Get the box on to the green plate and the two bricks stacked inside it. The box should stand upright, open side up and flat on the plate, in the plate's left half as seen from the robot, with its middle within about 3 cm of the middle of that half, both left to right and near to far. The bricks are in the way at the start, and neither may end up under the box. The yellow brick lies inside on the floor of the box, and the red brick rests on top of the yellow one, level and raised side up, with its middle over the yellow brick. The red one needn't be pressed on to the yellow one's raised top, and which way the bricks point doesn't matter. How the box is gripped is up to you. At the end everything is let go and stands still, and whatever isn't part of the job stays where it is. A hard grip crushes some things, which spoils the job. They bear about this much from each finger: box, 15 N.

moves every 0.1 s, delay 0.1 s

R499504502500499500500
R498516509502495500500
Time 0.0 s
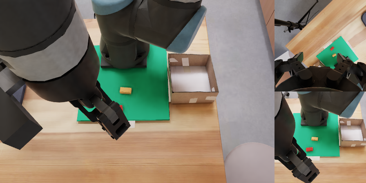C562 R477587287502600504427499568085

R496534520504490500500
R494555534506484499500
R494575549508479499500
R496592561510474498500
R499604572511470496500
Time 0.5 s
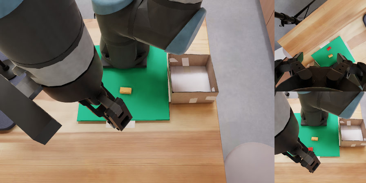C562 R475598294501600508419496559085

R501584558509476497500
R505587563509475495500
R510588565509475494500
R514591569510474493500
R517588569510474492500
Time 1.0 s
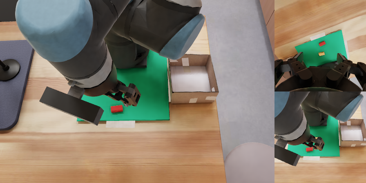C562 R475625313501598518406495534085

R518577561509477493500
R515559548507482494500
R511539532504489496500
R507524520502493497500
R504513511501497498500
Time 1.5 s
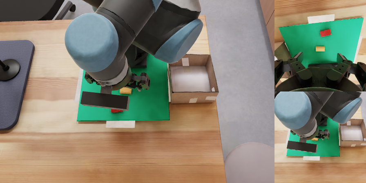C562 R479645329503596527401499513085

R503507506
R502504504
R502503503
R501502502
R501501502
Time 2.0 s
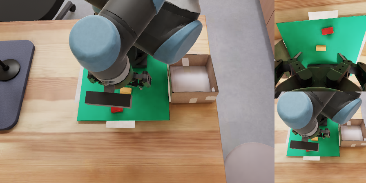C562 R480648331503596527401500511085

hold
hold
hold
hold
hold
R499503500500500501465
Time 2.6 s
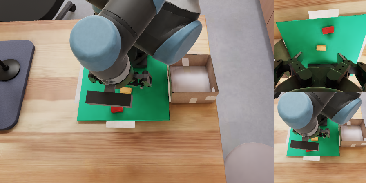C562 R480648331503596527401500511085

R498506500499500501465
R498509501499500501465
R498510501
R498510501498499500475
R498509501498499500490
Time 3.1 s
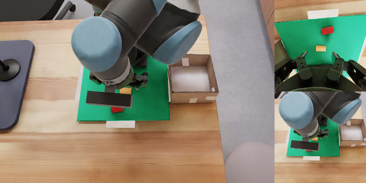C562 R480650331503596527401500511055

R499509501
R499508501
R500508500
R500507500
R500506500
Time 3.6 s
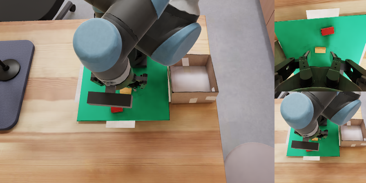C562 R479652332503597525401500510050

R500506500
R500505500
R500505500
R500505500
R500505500
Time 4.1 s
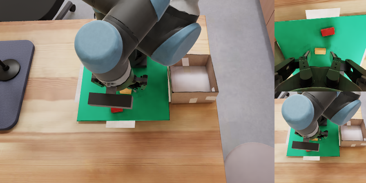C562 R479654332503597525401500510050

R500505500
R500505500499500500500
R500505500
R500505500
R500504499
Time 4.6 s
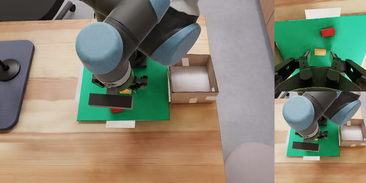C562 R479655332503597525401500510050

R500504499
R500504499
R500503500
R500502500
hold
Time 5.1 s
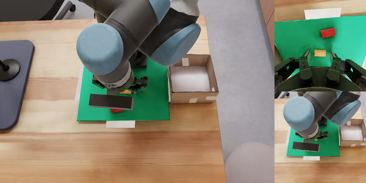C562 R479656332502597524401500510050

hold
hold
R500501500500500500460
R500500500500500500460
R500500500500500500460
hold
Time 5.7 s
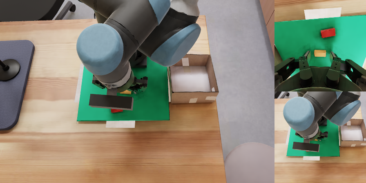C562 R479656332502597524401500510045

R500500500500500500460
R500498500500500500472
R500498500500500500472
R500498500500500500472
hold
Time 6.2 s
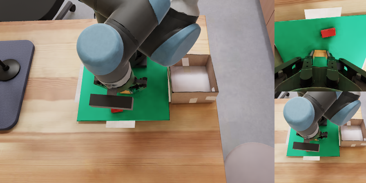C562 R479656332503597524401500510028

hold
R499498499
R499498499
R499493498
R500487498
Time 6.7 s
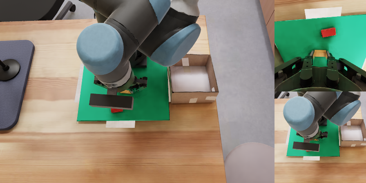C562 R479656332503597524401500510028

R500482498
R500479498
R500477498
R500480499
R501480498
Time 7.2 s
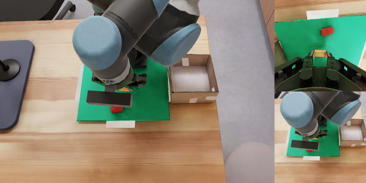C562 R479651332503597524401500511028

R501480497
R501478496
R500477496
R500476496
R500480496
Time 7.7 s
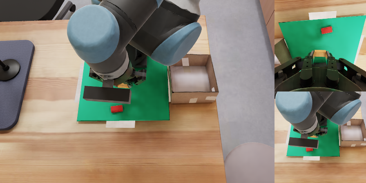C562 R479644331503597524401500511028

R500486497
R501492498
R501496499
hold
hold
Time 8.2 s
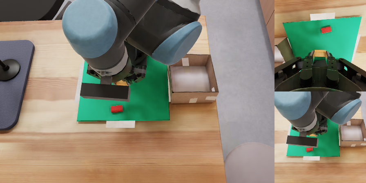C562 R479640330503597524401500511028

hold
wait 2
R501500500
R505500499500497500490
R511500497500492500490
R518499495500487500490
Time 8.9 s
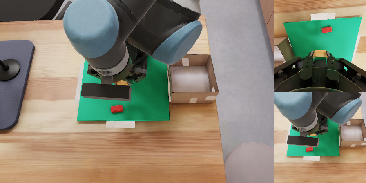C562 R480640330502597524400500510028

R526498493500482500490
R534498493500477500490
R542498494500473500490
R549498497500469500490
R555498501500467500490
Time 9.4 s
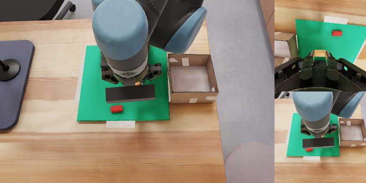C562 R488640328498597524401500490028

R559498506500465500490
R562499511500465500490
R562500516500465500490
R561501521500466500490
R557501524500468500490
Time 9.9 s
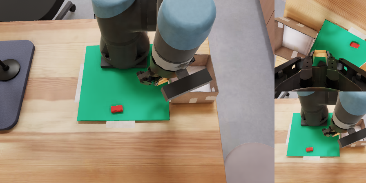C562 R506639331489597522410500456028

R551501526500470500490
R544501526500474500490
R535501524500479500490
R526501518500485500490
R516501512500490500490
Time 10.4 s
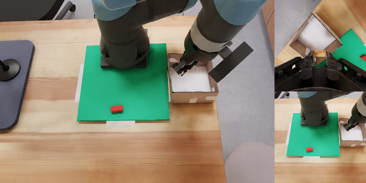C562 R520639339483597518427500431028

R509501507500495500490
R505501503
R502500501
hold
hold
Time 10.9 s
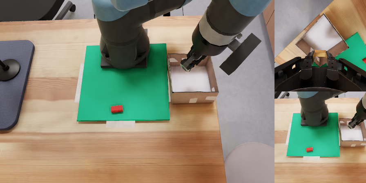C562 R523640341482597517432500427028

hold
R499506499
R498512500
R497518500
R496521501500501500490
R496517501
R496517501
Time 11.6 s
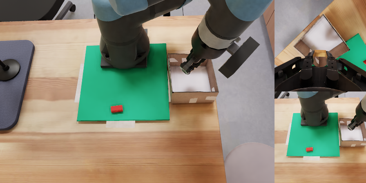C562 R523643341482597516432500427028

R497517501
R497517501
R498517501
R498516502501501500490
R498515502
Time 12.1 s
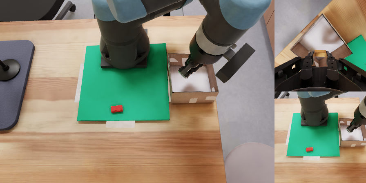C562 R523647341483597516431500427028

R498513502
R498512502
R498511502
R498511502
R498510502
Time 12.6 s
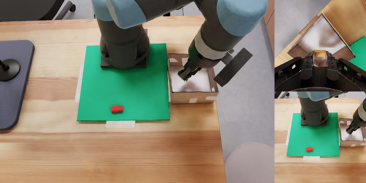C562 R523651341483597517431500428028

R498509502
R498509502
R498508502
R498507502
R498507502
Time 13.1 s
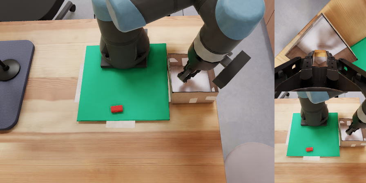C562 R523653341483597517431500428028

R499506501
R499506501
R499506502
R498506502
R498506502
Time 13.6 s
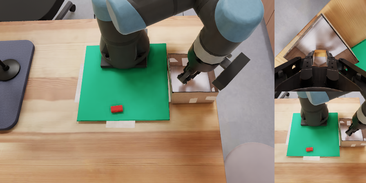C562 R523654340483597517431500428028

R498506502
R498506502
R498506502
R498505502
R498504502
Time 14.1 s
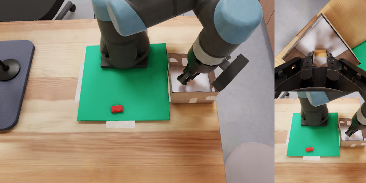C562 R523656341483597517431500428028

R498503502
R499503502
R499502502
R499501501
hold
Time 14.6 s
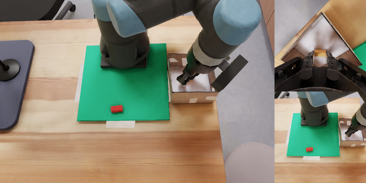C562 R522657341483597517431500428028

hold
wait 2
R500500500500500500514
R500500500500500500510
R500500500500500500510
R500500500500500500510
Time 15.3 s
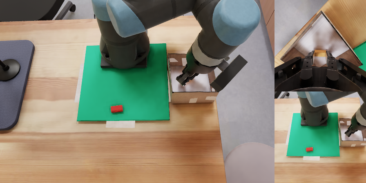C562 R522657341483597517431501428028

R500500500500500500509
hold
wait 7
R500494500
R500488500
R500482500
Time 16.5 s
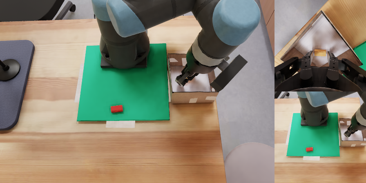C562 R522657341483597517431501428038

R501479499
R501476499
R501475498
R501475499
R501475499
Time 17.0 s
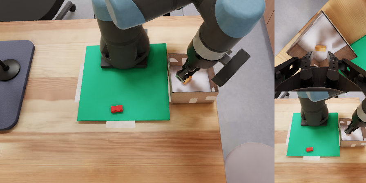C562 R522651341483597518431501428038

R501475499499500500512
R501474499499500500512
R501474498499500500512
R501475498499500500512
R501481499499500500505
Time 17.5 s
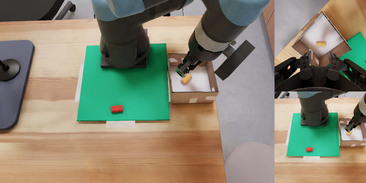C562 R522643341483597517431500428047

R501486499
R501492499
R501495499
R501497499
R501498499
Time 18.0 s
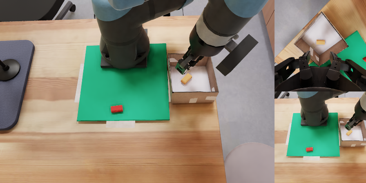C562 R522640341483597517430500428050

R501498499
hold
hold
hold
hold
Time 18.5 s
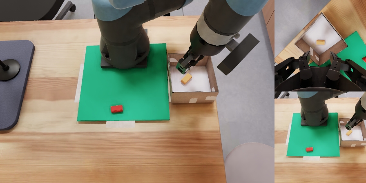C562 R522639341483597516431500428050

hold
R498501498500501500500
R494501492500504500500
R487502483500507499500
R478503473499512498500
R468504464499517498500
R457505458498521497500
R446506455498524497500
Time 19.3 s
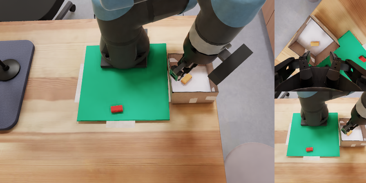C562 R518639335485597517424500435050

R436507456497527497500
R428507459496528498500
R422508465496529498500
R420507473496529499500
R421507481496528499500
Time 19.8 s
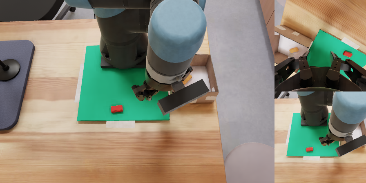C562 R500641321493598517410501457050

R426507489496526500500
R434506495497523500500
R445506500498519500500
R459505502498514500500
R474504503499509500500
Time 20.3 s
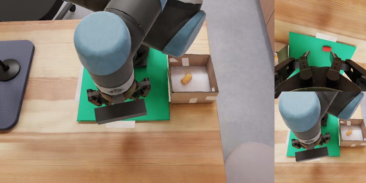C562 R479642316497599514402500482050

R485503503499505500500
R493502502
R497502502
R499502501
R500502501
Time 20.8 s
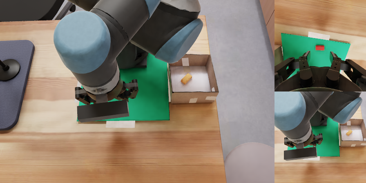C562 R474643316498599514401500488050

R500502501
hold
hold
hold
hold
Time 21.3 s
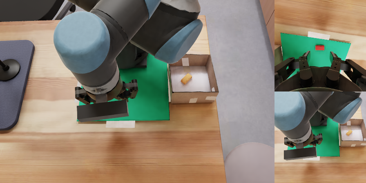C562 R473643317498599514401500488050

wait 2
R500505501
R501509502
R501510503
R501512503
R500514503
R500514502
R500514502
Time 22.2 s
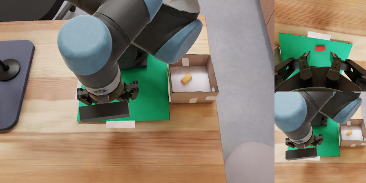C562 R474646317498599513401500488050

R500513502
R500513502
R500512502
R500511502
R500510501
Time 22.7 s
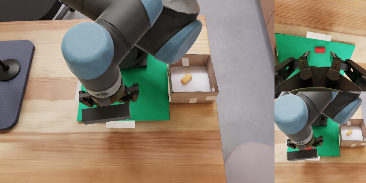C562 R474650318498599513401500488050

R500509501
R500508501
R500508501
R500507501
R500506501
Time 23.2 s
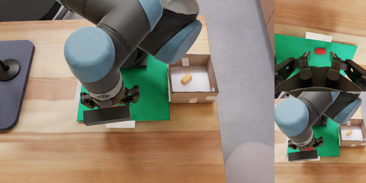C562 R474652318498599513401500488050

R500505501
R500505501
R500505501
R500505501
R500505501
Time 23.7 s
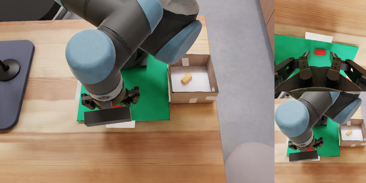C562 R474654318498599513401500488050

R500505501
R500505501
R500504501
R500504501
R500504501
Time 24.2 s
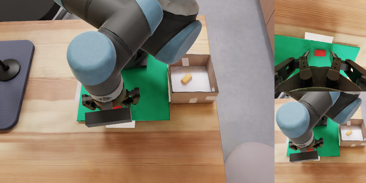C562 R474655318498599513401500488050

R500505500
R500504500
R500503500
hold
hold
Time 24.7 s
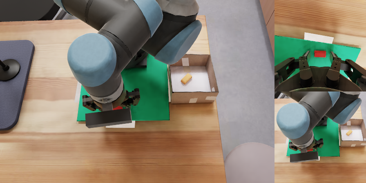C562 R474656318498599513401500488050

hold
hold
R500500501501500500460
R500500501501500500460
R500500500501500500460
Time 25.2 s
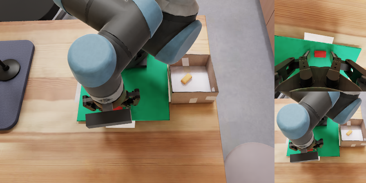C562 R474657318498599514401500488050

hold
R499499499500500500460
R499498499500500500472
R499498499499500500472
R499498499499500500472
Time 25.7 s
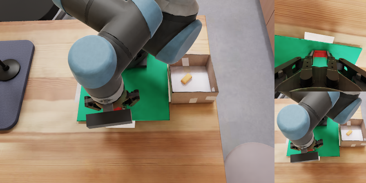C562 R474657318498599515401500488028

hold
hold
hold
hold
R500494500
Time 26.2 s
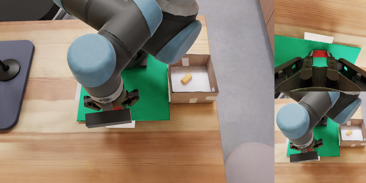C562 R474656318498599514401500488028

R500488500
R500483499
R500479499
R500477499
R501480499
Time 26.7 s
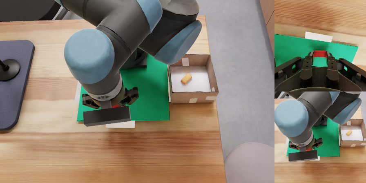C562 R474653318498599514401500488028

R501480498
R501479497
R500478496
R500477496
R500476496
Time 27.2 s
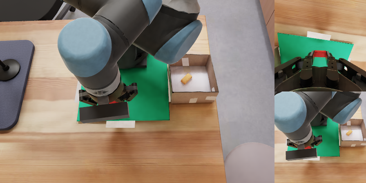C562 R473646317498599514401500488028

R500480497
R501485498
R501491498
R501495499
R501498499
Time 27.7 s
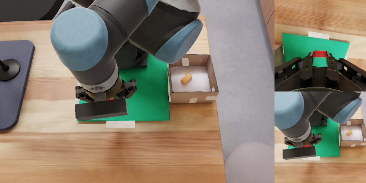C562 R473641316498599514401500488028

hold
hold
hold
hold
hold
hold
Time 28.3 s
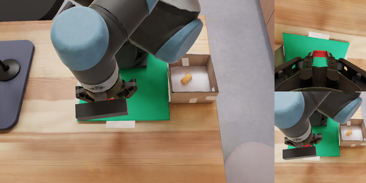C562 R474640316498599514401500488028

R502500500500499500490
R509500499500497500490
R520500499500493500490
R534500499500488500490
R548499502500484500490
R560499506500480500490
R569499512500477500490
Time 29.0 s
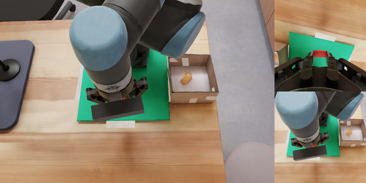C562 R481640316497599513402500479028

R575499519500474500490
R578499527500472500490
R577499535500471500490
R573499542500472500490
R566499547500473500490
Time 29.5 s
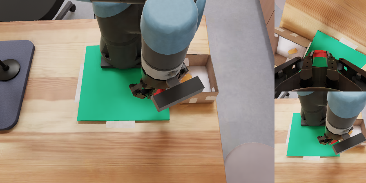C562 R503640322494599512411500454028

R558499549500475500490
R547499547500478500490
R537499541500482500490
R526499532500486500490
R516499521500491500490
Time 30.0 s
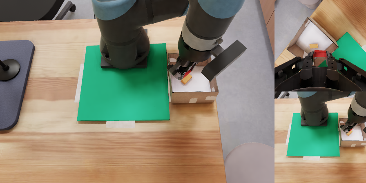C562 R519640337491599510426500433028

R509499512500495500490
R504499506
R502499503
hold
hold
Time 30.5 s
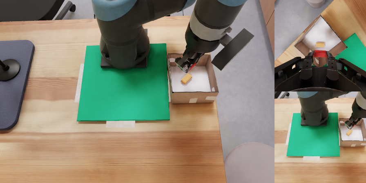C562 R522640341490599510430500429028

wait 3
R500506500
R500511500
R500516500
R499518501
R499519501
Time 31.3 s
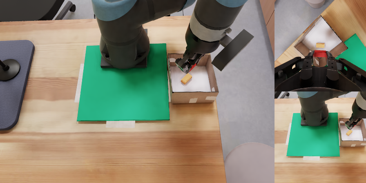C562 R523641341490599509430500429028

R499519501
R499518501
R499517501
R499515502
R499514502
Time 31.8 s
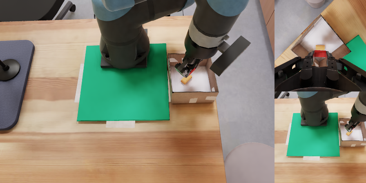C562 R523646340490599509430500429028

R499512502
R499511502
R499510502
R499510502
R499509502
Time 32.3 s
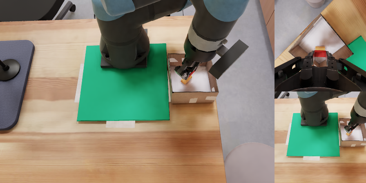C562 R523649340490599509430500429028

R499509502
R499508502
R499508502
R499508502
R499507502
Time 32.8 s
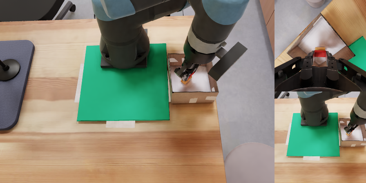C562 R523651340490599509430500429028

R499507502
R499507502
R499507502
R499507502
R499506502
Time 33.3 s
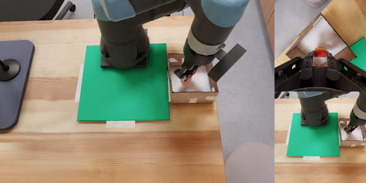C562 R523652340490599509430500429028

R499506502
R499506502
R499506502
R499505502
R499504502
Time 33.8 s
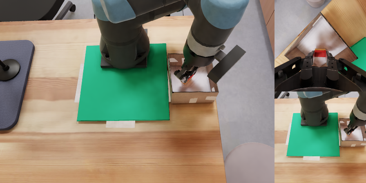C562 R523653340490599509430500429028

R499503502
R499503502
R499502501
R499502501
hold
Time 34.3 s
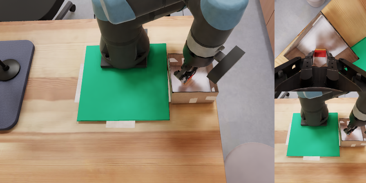C562 R523654341490599510430500429028

hold
hold
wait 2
R500499499500501500514
R500499500500501500510
R500499500500501500510
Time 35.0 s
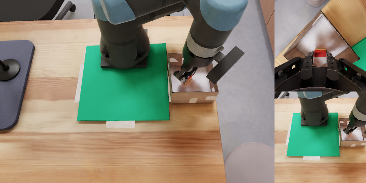C562 R522654341490599510430500429028

R501499500500500500510
R501499499500500500509
hold
hold
hold
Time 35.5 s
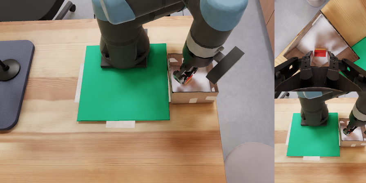C562 R522654341490599510429500429038

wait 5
R500494500
R500488500
R500483500
R500483500
R500481500
R500479500
R500478500
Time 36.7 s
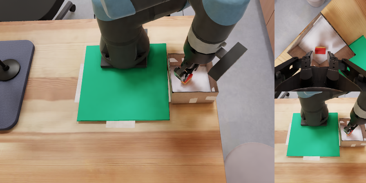C562 R523650341490599510429500429038

R500480500
R500480500500500500492
R500479500499500500492
R500477500499500500492
R500480500
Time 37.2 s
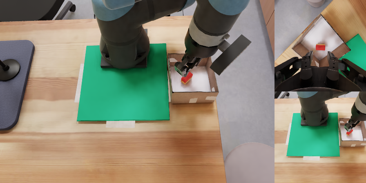C562 R523644341490599510429500429035

R499485500
R499491500
R499495500
R499497500
hold
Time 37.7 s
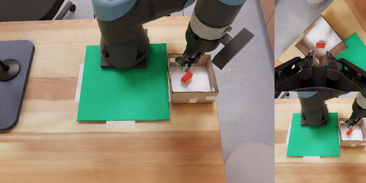C562 R523640341490599510429500429030

hold
hold
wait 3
R501501499501499499500
R501501496501496499500
R502502493501491498500
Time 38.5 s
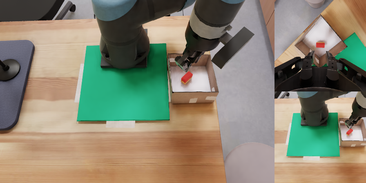C562 R522639341490599510430500429030

R503502489500485496500
R503502485500479495500
R504502481499474494500
R504503478499470494500
R503504476499467493500
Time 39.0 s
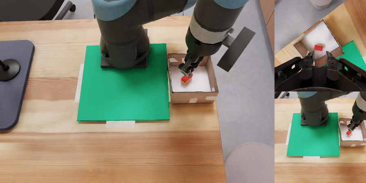C562 R523640337492599508442502418030

R503504475498465493500
R502505475498464494500
R502505476498465494500
R501505478498467495500
R501504481498471496500
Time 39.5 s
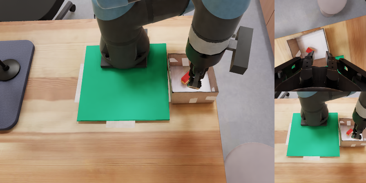C562 R524640329497600504475503403030

R500504484498476497500
R500503489498482498500
R500503493499489498500
R500503497500494499500
R500503500500497499500
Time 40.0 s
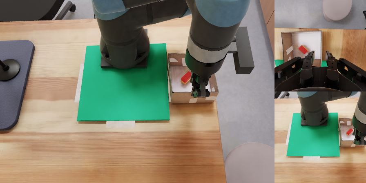C562 R524641324500600501498501400030

R500503501
R500502502
R500502502
hold
hold
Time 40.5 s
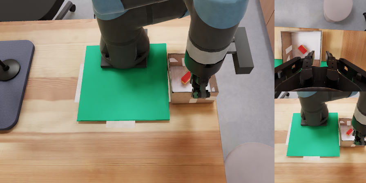C562 R524641324500600502501502400030

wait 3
R501504499
R502509499
R503513499
R503514500
R503515500
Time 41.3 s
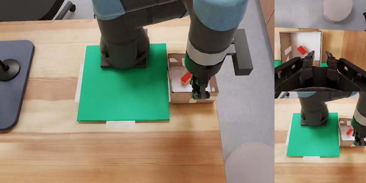C562 R525643324500600501500501400030

R502514500
R501514501
R501513501
R500512501
R500511501
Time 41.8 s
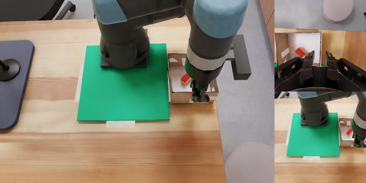C562 R525647324500600501500501400030

R500509501
R500508500
R500507500
R500507500
R500507500
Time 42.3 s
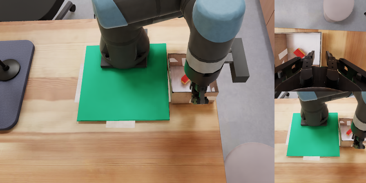C562 R525649324500600501500501400030

R500506501
R500506501
R500505501
R500505501
R500505500
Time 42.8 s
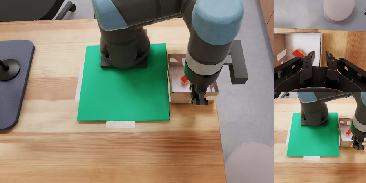C562 R525651324500600501500501400030

R500505500
R500505500
R500505500
R500505501
R500505501
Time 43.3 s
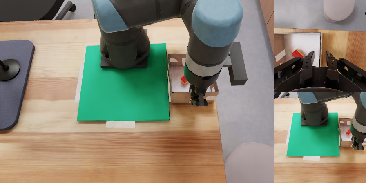C562 R525652324500600501500501400030

R500505501
R500504500
R500503500
hold
hold
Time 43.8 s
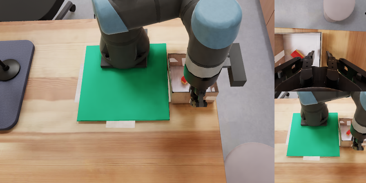C562 R525654324500600501500501400030

hold
hold
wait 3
R500500500500500500478
R500499500500500500478
R500499500500500500478
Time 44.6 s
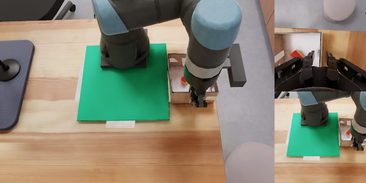C562 R525654324500600502500502400030

R500499500
R501500500500500500488
R501500500
hold
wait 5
R500499500505500500500
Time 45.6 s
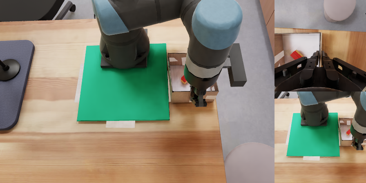C562 R525654324500600502500502400008

R500499500510500500500
R500499501512500500500
R499500501512500500500
R499499501510500500500
R499499501508500500500
R499496501506500500500
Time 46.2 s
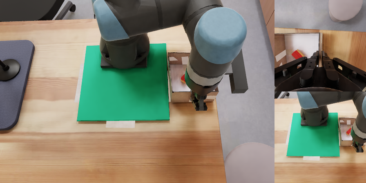C562 R525654324500599512501512401008

R500494501504500500500
R500492500
R500490500
R500489499
R499489499
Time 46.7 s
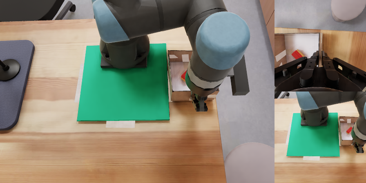C562 R525652325499599516501516401008

R499491499
R499494499
R500496499
R500498500
hold
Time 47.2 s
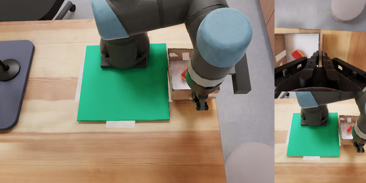C562 R525650324499599516501516401008

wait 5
R495500498499499500500
R490499497498497500500
R485499496498495500500
R481500497499494500500
R479500497499494500500
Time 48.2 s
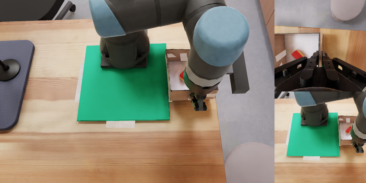C562 R524649323500599515503515401008

R479501498500494500500
R478501499500494500500
R478501499500493500500
R478501500500493500500
R478501500500493500500
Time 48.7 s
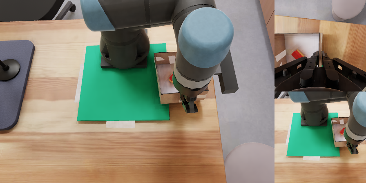C562 R518649322499599514509514401008

R478501500500493500500
R478501501500493500500
R483502501500495501500
R484502502500495501500
R485502502500495501500
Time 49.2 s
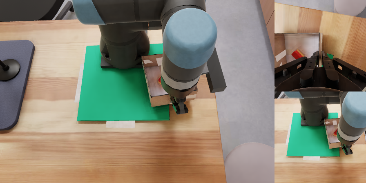C562 R511648321498599513516513402008

R487502502500496500500
R487502502500496500500
R487502502
R487502502
R488502502
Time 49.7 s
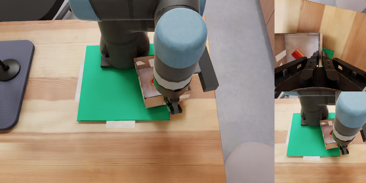C562 R507648321498599512520513403008

R489503502
R490503503
R491503503
R492503503
R492503503
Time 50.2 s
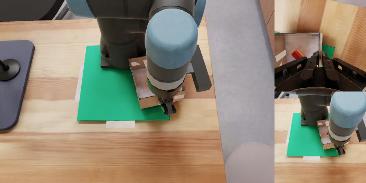C562 R504648321498599512520512403008

R493503503500499500500
R494503503
R495504503
R496504503
R496505503
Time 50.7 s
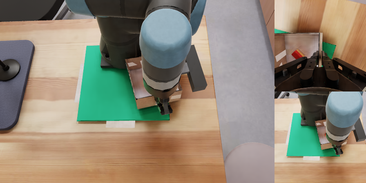C562 R502649321498599512521512403008

R496505502
R496505502
R497505502
R497505502
R497505502
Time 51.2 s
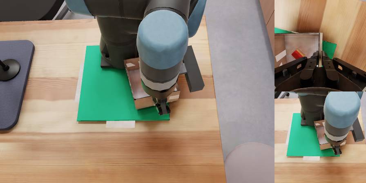C562 R501650321498599512521512403008

R497505502
R498505502
R499505502
R499506502
R500505502
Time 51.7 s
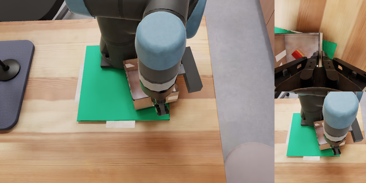C562 R501650321498599512521512403008

R500504502
R500503502
R500503502
R500503502
R500502502
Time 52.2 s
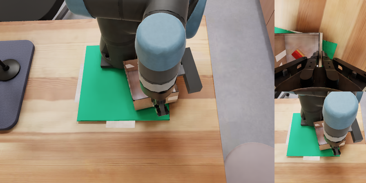C562 R500651321498599512521512403008

R500502502
hold
hold
hold
hold
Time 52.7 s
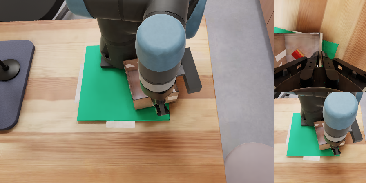C562 R500652321497599512521512403008

hold
R500499500499500500522
R500499500499500500522
R500499500499500500522
R500500500499500500522
R500500500500500500512
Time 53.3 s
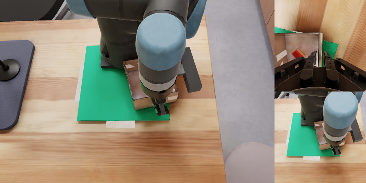C562 R500652321497599511521512403024

hold
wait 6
R500493499
R500487499
R500482499
R500483499
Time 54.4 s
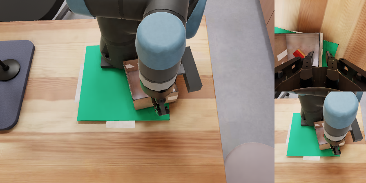C562 R500651322497599512521512403029

R500481498
R501480498
R501478497
R501481498
R501480497
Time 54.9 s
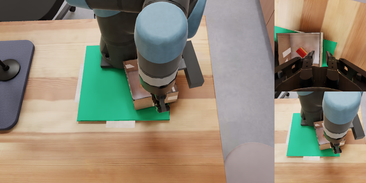C562 R500645321497599512521512403029

R502480496
R502478495
R502482496
R503481495499500500540
R504481494499500500540
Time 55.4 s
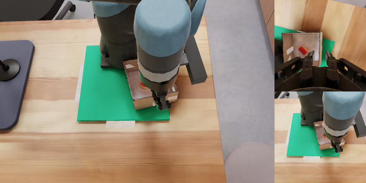C562 R501640320497599512521512403029

R504479492499500500540
R504482493499500500540
R503487495500500500540
R502492497500500500530
R501496499500500500516
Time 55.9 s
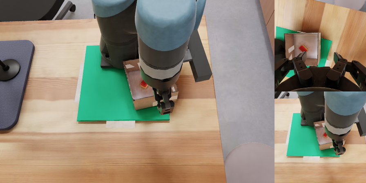C562 R502635318497599511520512403069

R501498499500499500515
R501498500500499500509
hold
hold
hold
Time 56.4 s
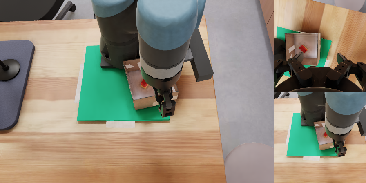C562 R502634318497599512521512403085

hold
hold
hold
hold
hold
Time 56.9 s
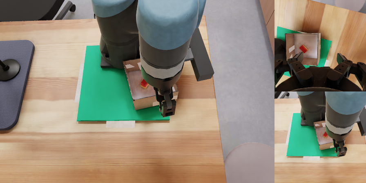C562 R502634318497599512521512403085

hold
hold
hold
hold
hold
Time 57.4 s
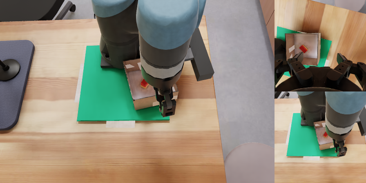C562 R502633318497599512521512403085

hold
hold
hold
hold
hold
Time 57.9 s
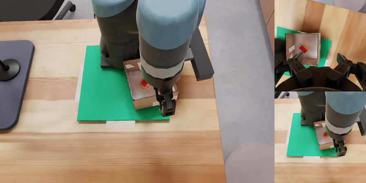C562 R502633318497599512521512403085

done
